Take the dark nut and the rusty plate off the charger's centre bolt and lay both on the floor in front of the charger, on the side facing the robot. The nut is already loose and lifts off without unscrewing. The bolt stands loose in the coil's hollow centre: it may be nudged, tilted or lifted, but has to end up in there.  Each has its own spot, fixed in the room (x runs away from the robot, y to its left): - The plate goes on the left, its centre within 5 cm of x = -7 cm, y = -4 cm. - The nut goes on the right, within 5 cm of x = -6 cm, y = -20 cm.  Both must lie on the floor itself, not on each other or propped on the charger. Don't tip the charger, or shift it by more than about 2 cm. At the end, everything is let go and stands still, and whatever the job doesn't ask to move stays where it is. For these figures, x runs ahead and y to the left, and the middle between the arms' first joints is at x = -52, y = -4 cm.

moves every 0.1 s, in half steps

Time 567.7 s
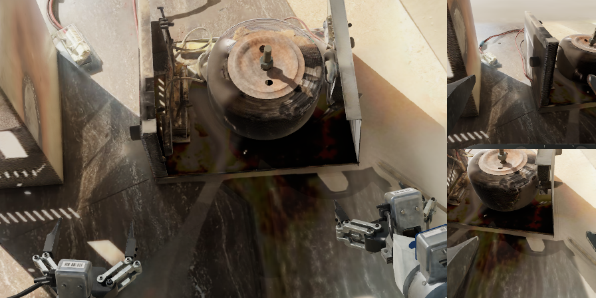C567 R557746333477564574596502528102e606688195 L455740323503523597600498498102e451687166

R484502525496500500460
R468506549494500499460
R447502582494502499460
R436510593490502497476
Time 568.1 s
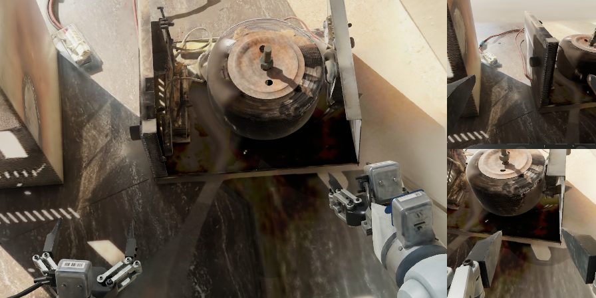C567 R549748344478568570596503527057e602694208 L455740323503523597600498498102e451687166

R428508606490500497488e475538646
R432512608488502497500e530506683
R444518608489500493500
R449522604489498493500
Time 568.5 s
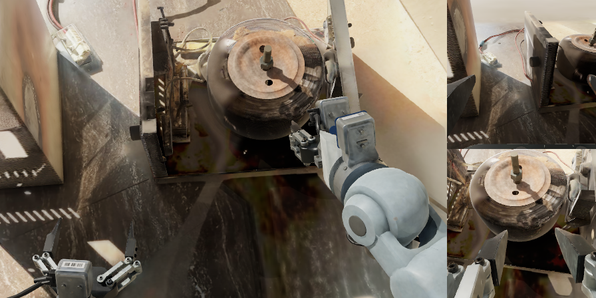C567 R535750365480574564597504526049e600697240 L455740323503523597600498498102e451687166

R455530598488498495500e483474649
R465532601489500493500
R471532598489500493500
R466532591488500495500e448460614
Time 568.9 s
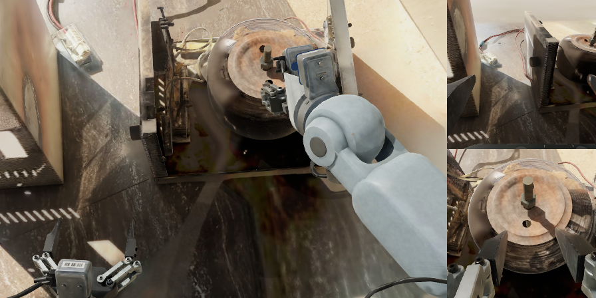C567 R526755385481580557596504526049e593692266 L455740323503523597600498498102e451687166

R480528569490500495500
R488520549494502495500
R496514522
R497506506e504486518
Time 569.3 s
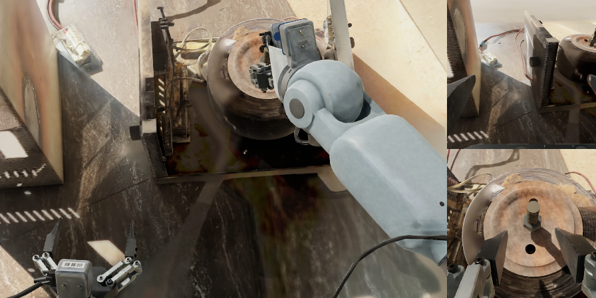C567 R523758393483582554597503525049e587687277 L455740323503523597600498498102e451687166

Re511488513
R506500505
hold
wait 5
R497518514500518500500
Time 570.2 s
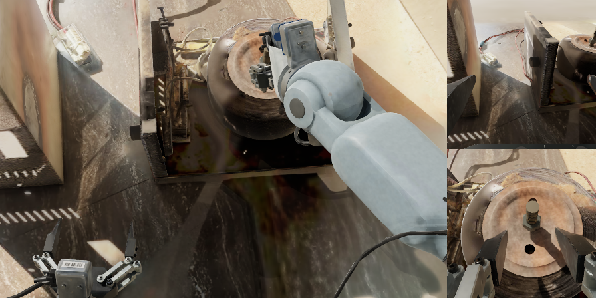C567 R524759394485582555597502523049e587686278 L455740323503523597600498498102e451687166

R494536526500536500500
R484540519498528502500
R497534516498518500500e469482531
R511526517498510498500e495474536
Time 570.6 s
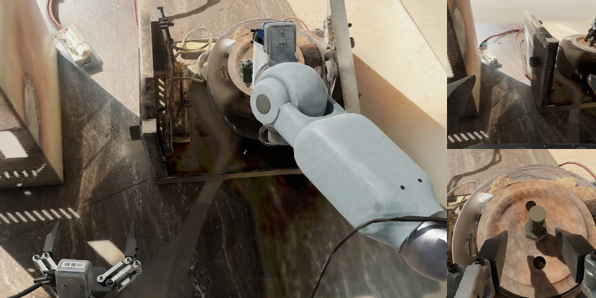C567 R521765398494582557600504505049e576686281 L455740323503523597600498498102e451687166

R507520517
R503514508
R498506500
R496500500
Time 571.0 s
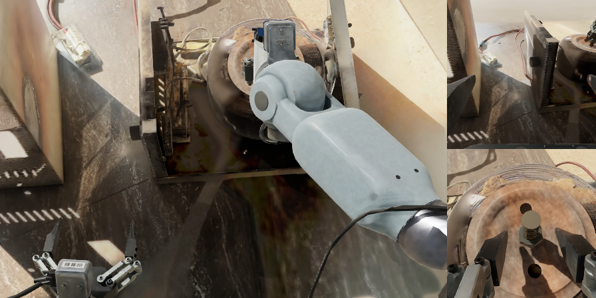C567 R523767399495582557600502505049e576684284 L455740323503523597600498498102e451687166

R496498500
R496498500
R496498500
R496498500
R496498500
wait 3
R498500500500500502460
R498500500500500502460
R500502500500500500463
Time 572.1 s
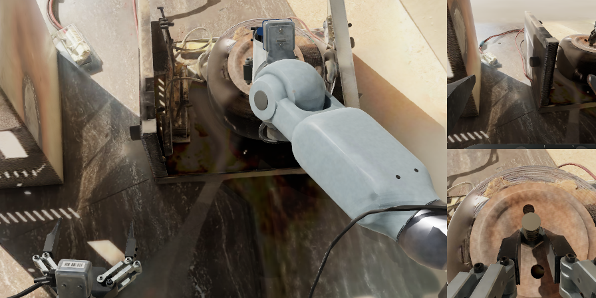C567 R522767400495582557600503505023e576684284 L455740323503523597600498498102e451687166

R502502500500500500478
R502502500500500500478
R500502500500500500478
R502488500
R502476500
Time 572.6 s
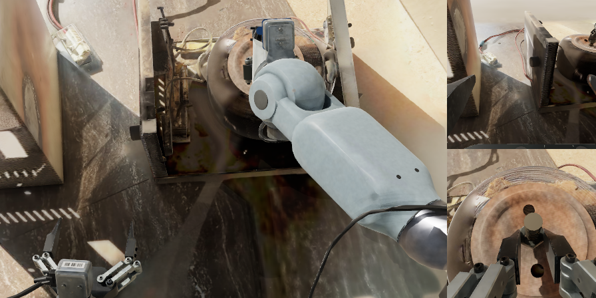C567 R522766399495582557600503506023e576684284 L455740323503523597600498498102e451687166

R500466500
R500466500e527484514
R500468500e530478521
R505462507
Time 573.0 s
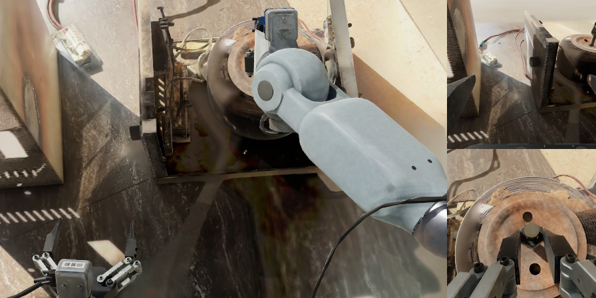C567 R522759399495582556600503505023e581681286 L455740323503523597600498498102e451687166

R498464502
R498466500
R500466502e524476520
R502466502e528470525
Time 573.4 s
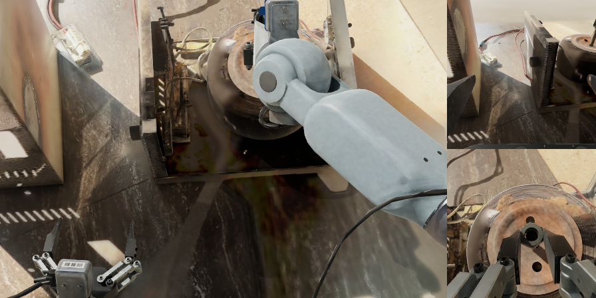C567 R522753399494583556600504505023e584679288 L455740323503523597600498498102e451687166

R505476507
R500492502
hold
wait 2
R513506471500498500490
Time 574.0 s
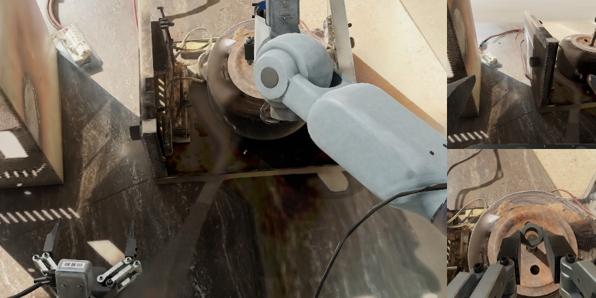C567 R522751399494582557600503506023e587678288 L455740323503523597600498498102e451687166

R521512442500496500490
R530524408498492500490
R530526390500488502490e595506446
R532540386500488502490e593500444
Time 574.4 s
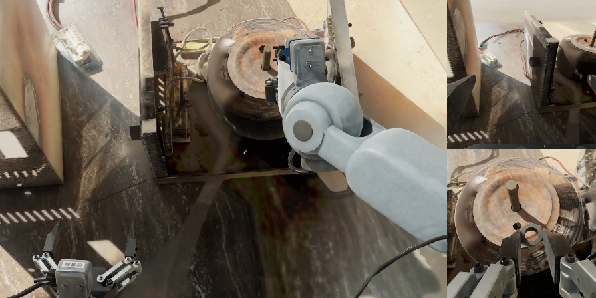C567 R530755381492582557599503511023e602680279 L455740323503523597600498498102e451687166

R530556386500486500490
R521574393500488500490
R525588402498490500490
R524594408498490500490
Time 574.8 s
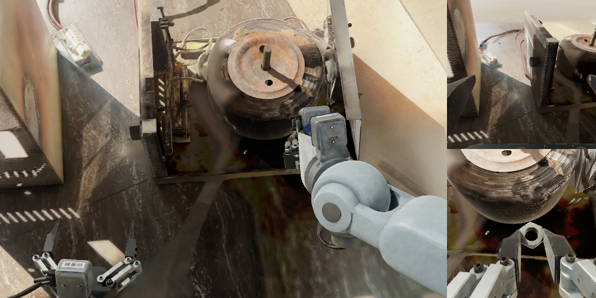C567 R536770362487582556598503518023e614681268 L455740323503523597600498498102e451687166

R532594410498490500490
R532594412498492500490
R535594417498494498490
R524578436498494498490
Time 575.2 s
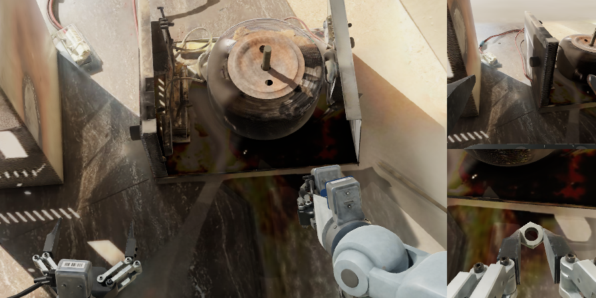C567 R541788345484582555597503524023e618683259 L455740323503523597600498498102e451687166

R520562454498494498490
R512546477e492514479
R508542483e486518481
R503538488
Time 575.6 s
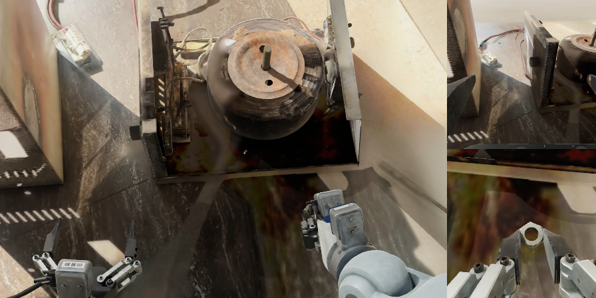C567 R543797340483582555596503526023e616685256 L455740323503523597600498498102e451687166

R507536495
R504522498
R504512496
hold
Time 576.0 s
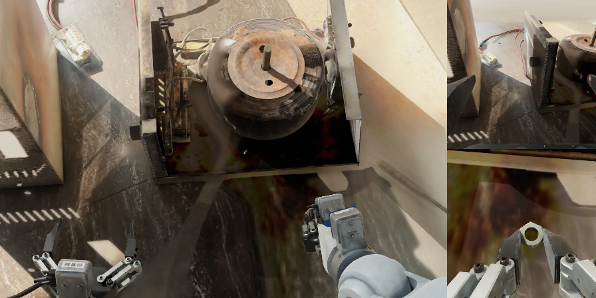C567 R544800340483582555597503526023e615686255 L455740323503523597600498498102e451687166

hold
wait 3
R498500500500500500514
R500500500500500500507
R500500500500500500505
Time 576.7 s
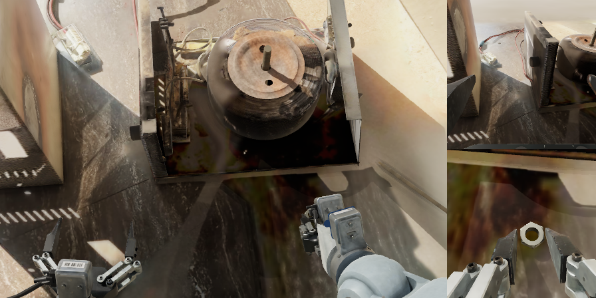C567 R544800340483582555597503526030e615686255 L455740323503523597600498498102e451687166

hold
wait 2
R500472502
R500444504
R490430523507482487500
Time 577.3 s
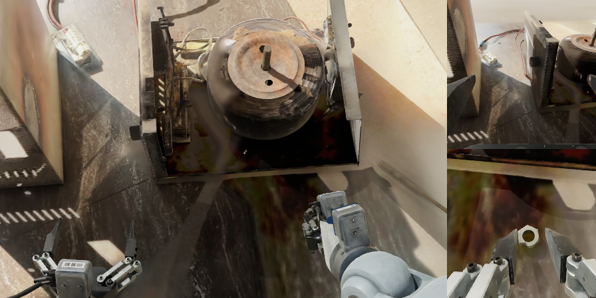C567 R544795340484582554596500529030e618684256 L455740323503523597600498498102e451687166

R481434538516464473500
R478438548519456468500
R482444545517456465500
R482442549519456468500
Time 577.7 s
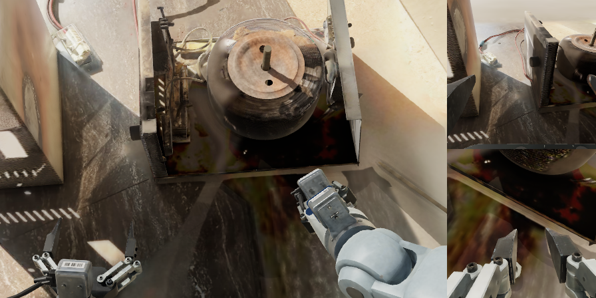C567 R541782350485578560579473554030e620678265 L455740323503523597600498498102e451687166

R480442546519456468500
R484446545517456465500
R482444547517456467500
R482446549519458468500
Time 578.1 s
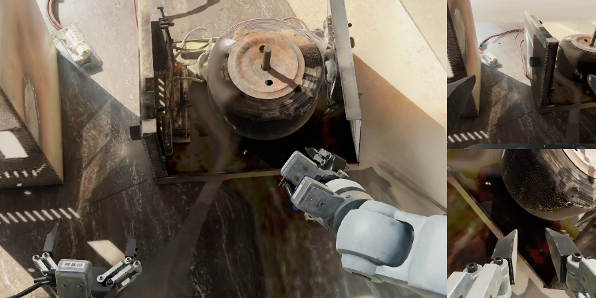C567 R538771360484574565549448570030e620670276 L455740323503523597600498498102e451687166

R484450547519458466500
R482458547517456465500
R483462553519458466500
R484476567519462464500
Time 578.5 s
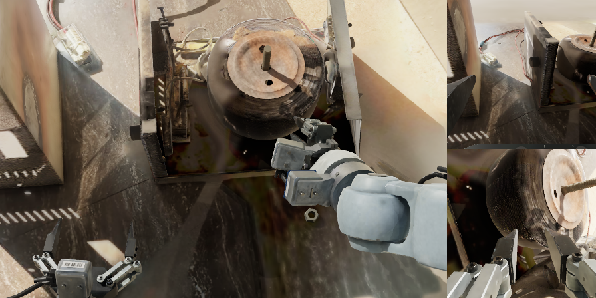C567 R534763370481569570510431572030e618661286 L455740323503523597600498498102e451687166

R477488576519464462500
R484494569517470467500
R493498556512478473500
R501502530505490486500
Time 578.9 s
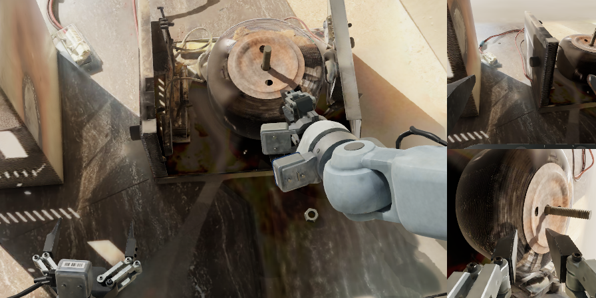C567 R530762382481566572481425563030e610656295 L455740323503523597600498498102e451687166

R501498512
R504500502
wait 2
R499510506
R495520510
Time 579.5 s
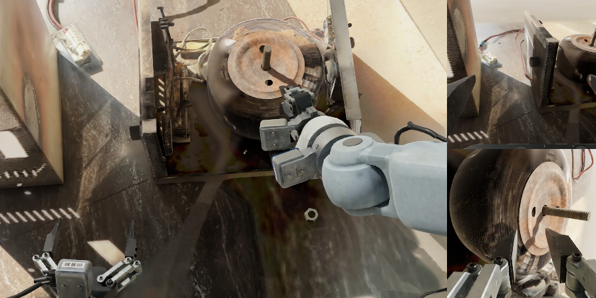C567 R530763383481566573481425563030e608656296 L455740323503523597600498498102e451687166

R490518519
R490510527
R491502537
R490500541
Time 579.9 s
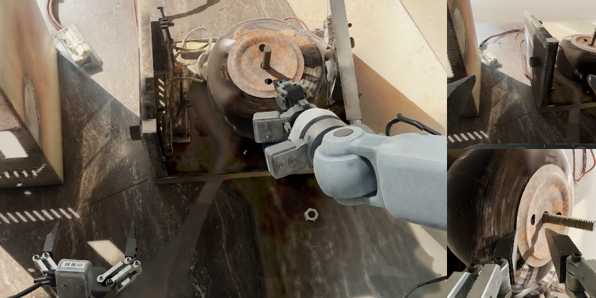C567 R527765389480566572480425563029e603658298 L455740323503523597600498498102e451687166

R490500541
R493498539
R491496539
R490494541
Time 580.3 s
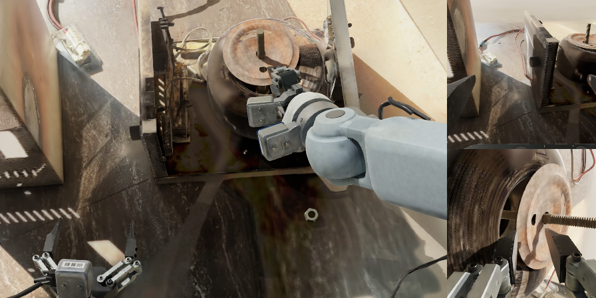C567 R525766395480567572480425564029e598659300 L455740323503523597600498498102e451687166

R494494528
R501492514
R500494504
R498496502
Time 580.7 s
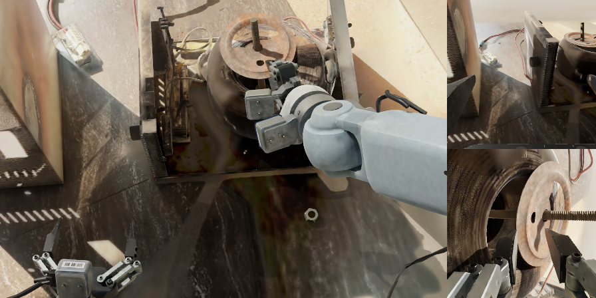C567 R525765398481566572480425563029e596659301 L455740323503523597600498498102e451687166

R498496504
R498496504
R498496502
R498496502
R498496502
R498496502
R498496502
R498496502
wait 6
R500508496
R499516492
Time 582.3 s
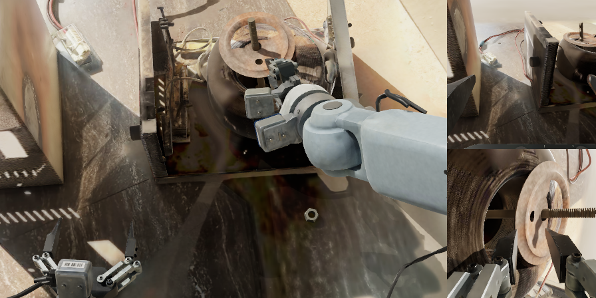C567 R525765398481566573481425563029e596659301 L455740323503523597600498498102e451687166

R496520500
R493518507
R494514518502500500500
R498514520504500500500
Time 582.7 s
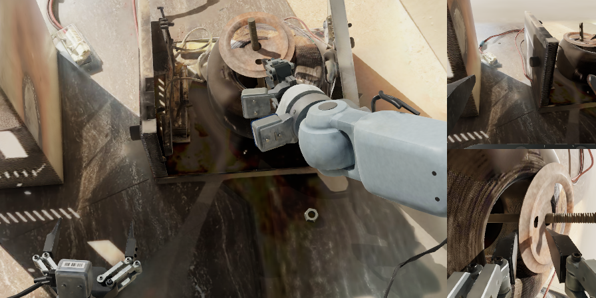C567 R523768400480565573481424562029e593661300 L455740323503523597600498498102e451687166

R497502516508500501500
R499490514512500503500
R495482512514500505500
R495478512516500505500
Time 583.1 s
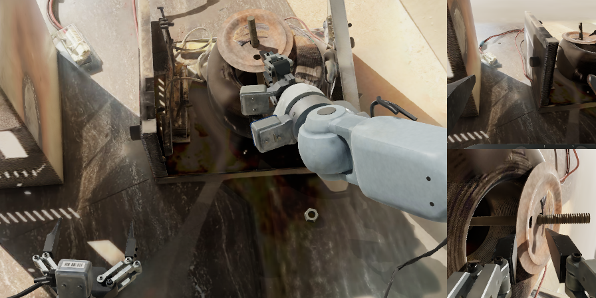C567 R522765403479558579483418555029e592663299 L455740323503523597600498498102e451687166

R497474512516500505500
R497474510516500505500
R497474510516500505500
R497478508514500505500
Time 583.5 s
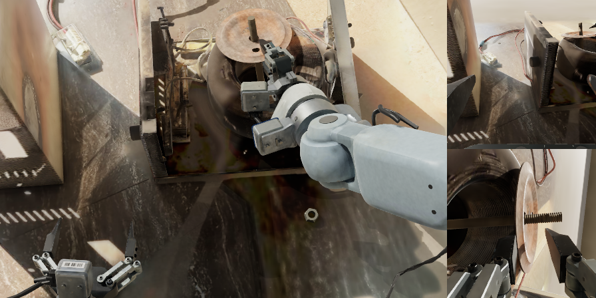C567 R522760405477548585487412546029e592665298 L455740323503523597600498498102e451687166

R500488504508500503500
hold
hold
hold
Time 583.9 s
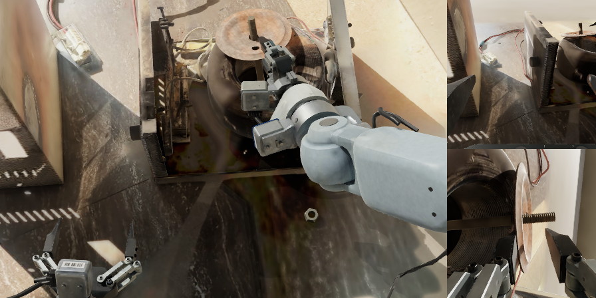C567 R522759405476546586487411544029e592665298 L455740323503523597600498498102e451687166

R500500500500500500471
R500502500500500500471
R500502500500500500482
hold
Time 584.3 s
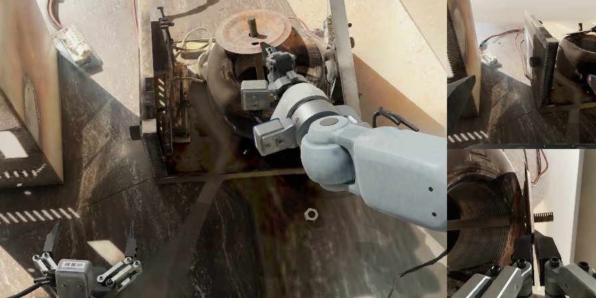C567 R522758406476545586487411544005e593665298 L455740323503523597600498498102e451687166

hold
hold
R508504477506500501496
R516504455512500503496
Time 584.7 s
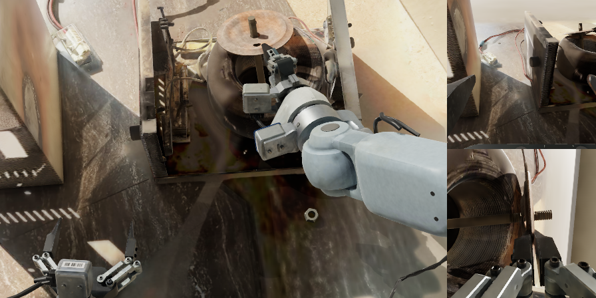C567 R523758404476542588488409540005e594666296 L455740323503523597600498498102e451687166

R519506439514500505496
R518508437514500505496
R513498441514498505496
R513482449512498505496
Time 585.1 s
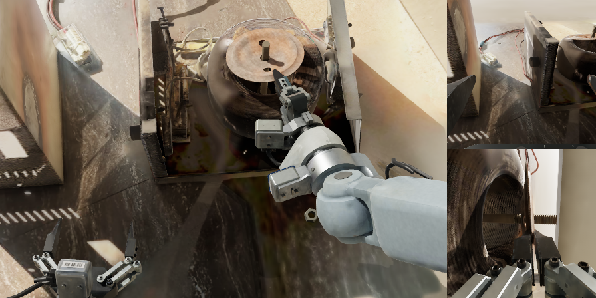C567 R527759392475532591491405531005e601670290 L455740323503523597600498498102e451687166

R507460470508500505496
R499448486
R492436497
R494434499
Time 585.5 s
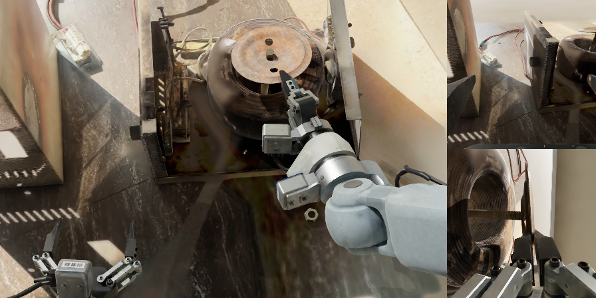C567 R529750388475530592492405529005e608667289 L455740323503523597600498498102e451687166

R492442499
R492448499
R492466499
R496482502e508500495
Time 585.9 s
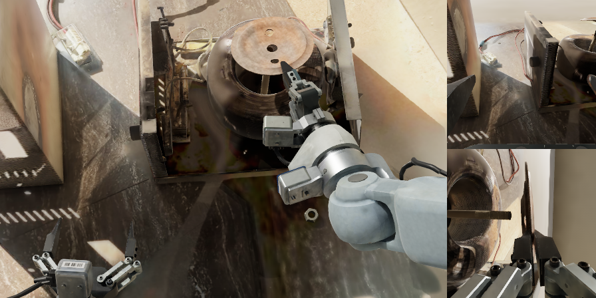C567 R529743388474530592492405529005e611663290 L455740323503523597600498498102e451687166

R496492502
R500494502
R498494502
R498492502
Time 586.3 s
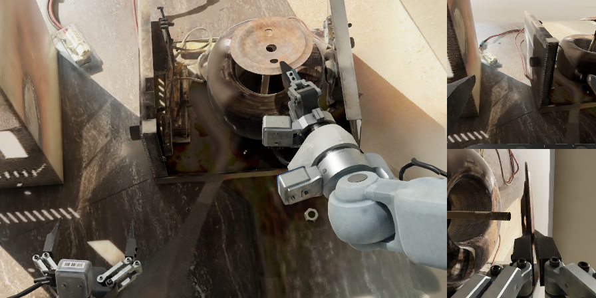C567 R528743388475530592492405529005e612663289 L455740323503523597600498498102e451687166

R498494502
R500496502
R500496502
R500496502
R500496502
R500496502
R500496502
R500496502
hold
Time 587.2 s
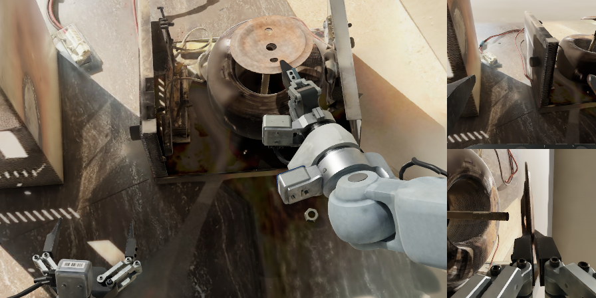C567 R528743388474530592492405529005e612663289 L455740323503523597600498498102e451687166

hold
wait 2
R490500471498496500496
R485500440496494498496
R474506403494492497496
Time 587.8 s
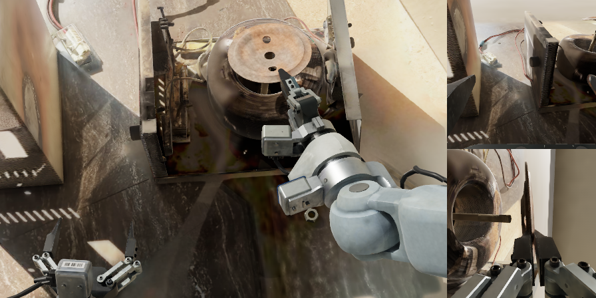C567 R527741381473531591491405529005e615662288 L455740323503523597600498498102e451687166

R466508379494490499496
R462512366492488499496
R462512366490486497496
R463528372490486497496
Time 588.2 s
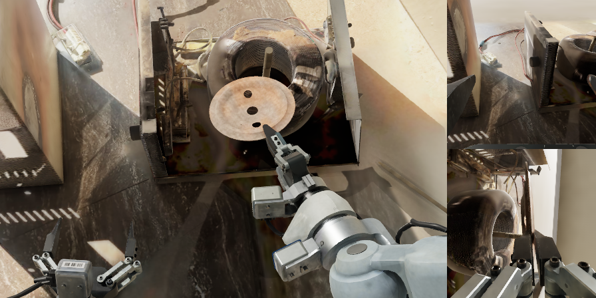C567 R520742357465534587487406531005e619665281 L455740323503523597600498498102e451687166

R467550377488490497496e531600350
R473584393486498495496e506606358
R486606408484504495496e481582400
R488624429487500493496
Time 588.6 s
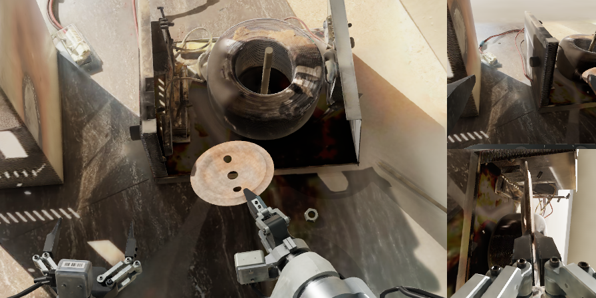C567 R513758337462542583482409538005e619680262 L455740323503523597600498498102e451687166

R486622449489498493496
R490614457491498493496
R490606457490498495496e456544458
R495582469494500495496e466536457
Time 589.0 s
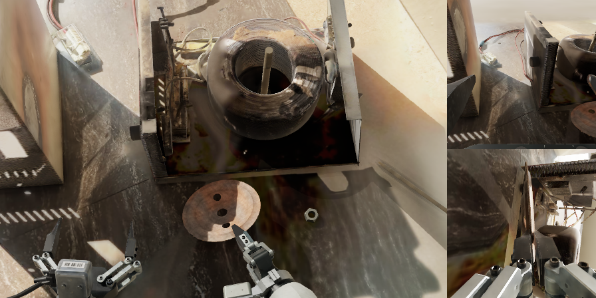C567 R510778329462547579479412542005e611688256 L455740323503523597600498498102e451687166

R504562480494502497496
R503544490
R503538492
R503526492
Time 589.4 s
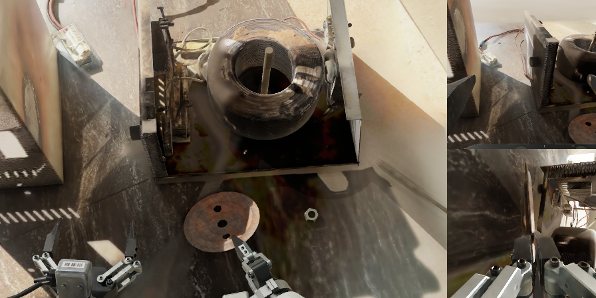C567 R510786327462548579478413543005e607692253 L455740323503523597600498498102e451687166

R503514492e495508484
R500504496e499506486
R499506494
R499506494
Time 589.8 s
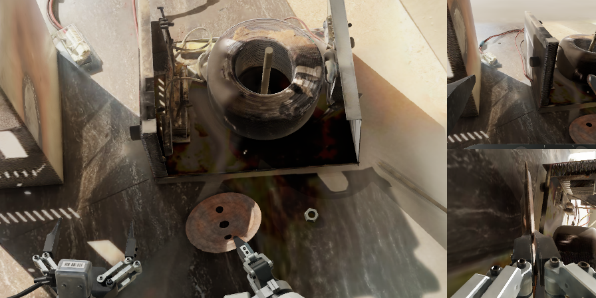C567 R510787328463549579478413543005e607692252 L455740323503523597600498498102e451687166

R497504494
R499504494
R499506494
R499506494
R499504494
R499504494
R499504494
R499504494
R499516492492500495525
R499528494487500493525
R496528498483500490520
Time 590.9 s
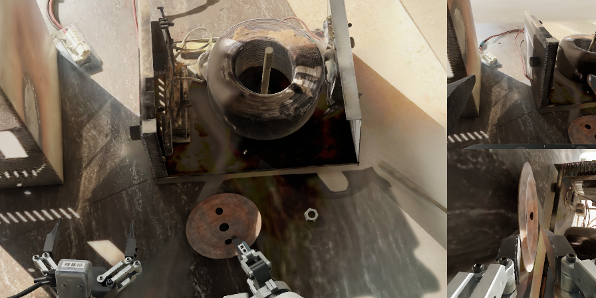C567 R510790327465555576475417549026e606692253 L455740323503523597600498498102e451687166

R498528498479500488506
R498526496473500486500e497496516
R501526494469500483500e494496518
R503516492475500488500
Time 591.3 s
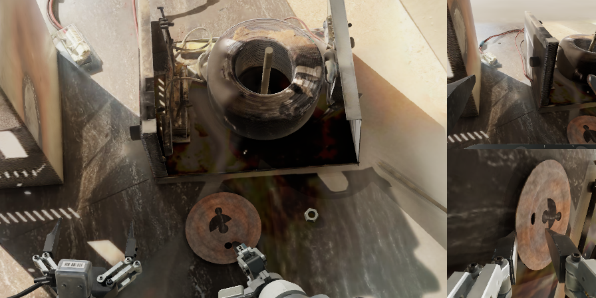C567 R511796325472572563467431564029e605691257 L455740323503523597600498498102e451687166

R503508488481500490500
R510508479485500493500
R512504475490500495500
R517500469494500495500e516502473
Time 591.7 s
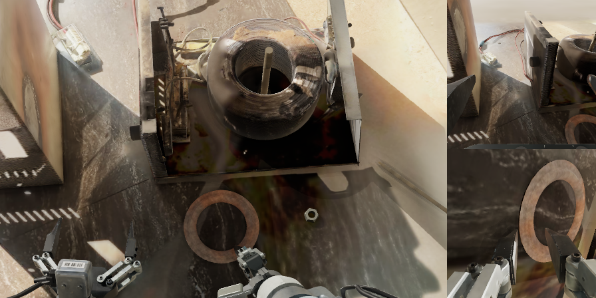C567 R513797323475579557463438570029e606690259 L455740323503523597600498498102e451687166

R517494467e519504464
R510498473
R505502488
R502504496
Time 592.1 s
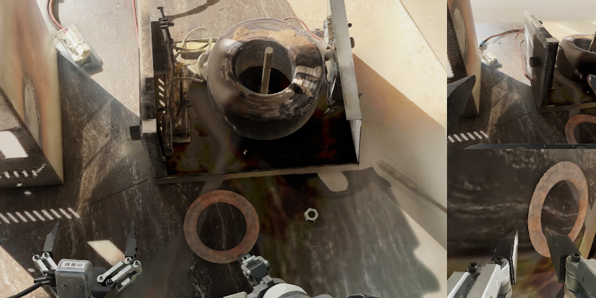C567 R514796319476579556463439570029e609690255 L455740323503523597600498498102e451687166

R502504496
R502504496
R503504494
R503504494
R502504496
R505506494
R505506494
R504506496
R504506496
R503506494
R509484485496500498527
R514462477496500498527
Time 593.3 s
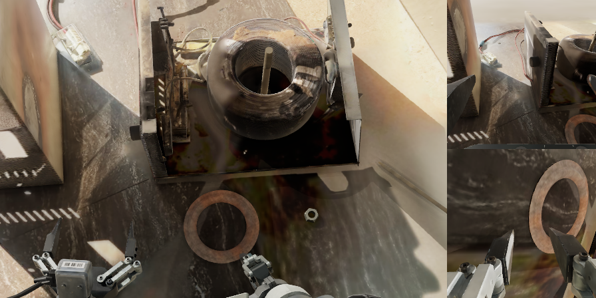C567 R516793318477580555463440571044e611689255 L455740323503523597600498498102e451687166

R512444473500500500519
R509438467500498502505e539488465
R507454466e530494456
R506468472
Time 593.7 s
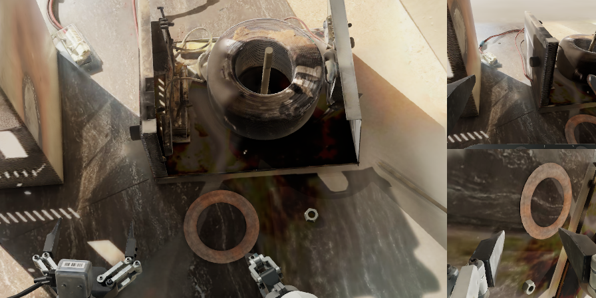C567 R518782314476580556463440570055e617686250 L455740323503523597600498498102e451687166

R503484486
R503496492e501502488
R503504492e499504488
R501506492
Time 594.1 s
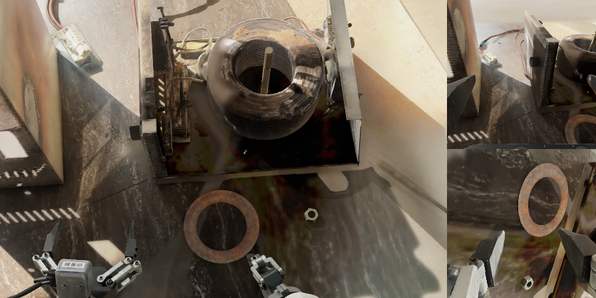C567 R518781313476579556463439570055e619686249 L455740323503523597600498498102e451687166

R499504494
R501504494
R501504494
R501504494
R501504494
R500504496
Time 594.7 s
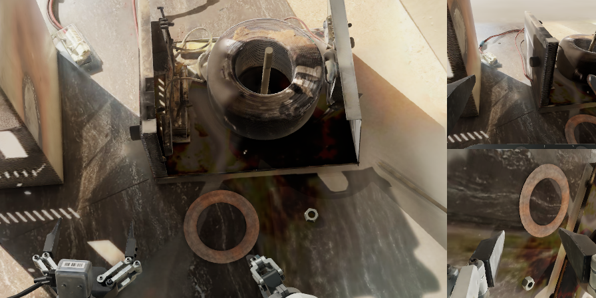C567 R518781313476580555463440571055e619686249 L455740323503523597600498498102e451687166

hold
hold
hold
hold
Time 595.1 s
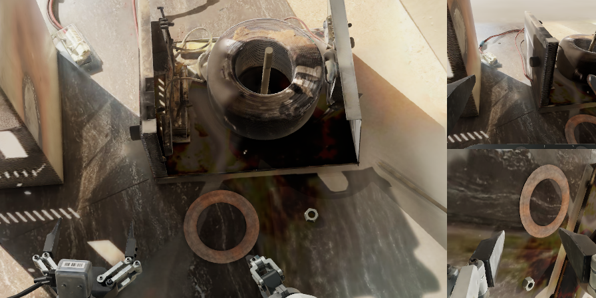C567 R518781313476580555463440571055e619686249 L455740323503523597600498498102e451687166

hold
hold
hold
hold
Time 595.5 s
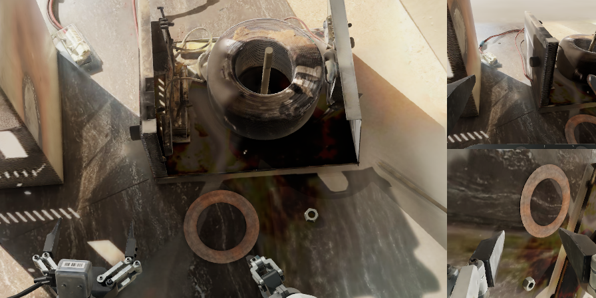C567 R518781313476580555463440571055e618686249 L455740323503523597600498498102e451687166

hold
hold
hold
hold
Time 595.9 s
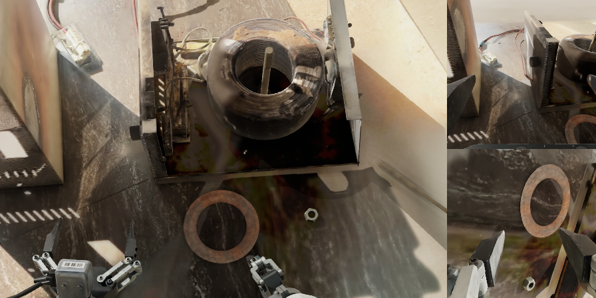C567 R518781313476580555463440571055e618686249 L455740323503523597600498498102e451687166

done
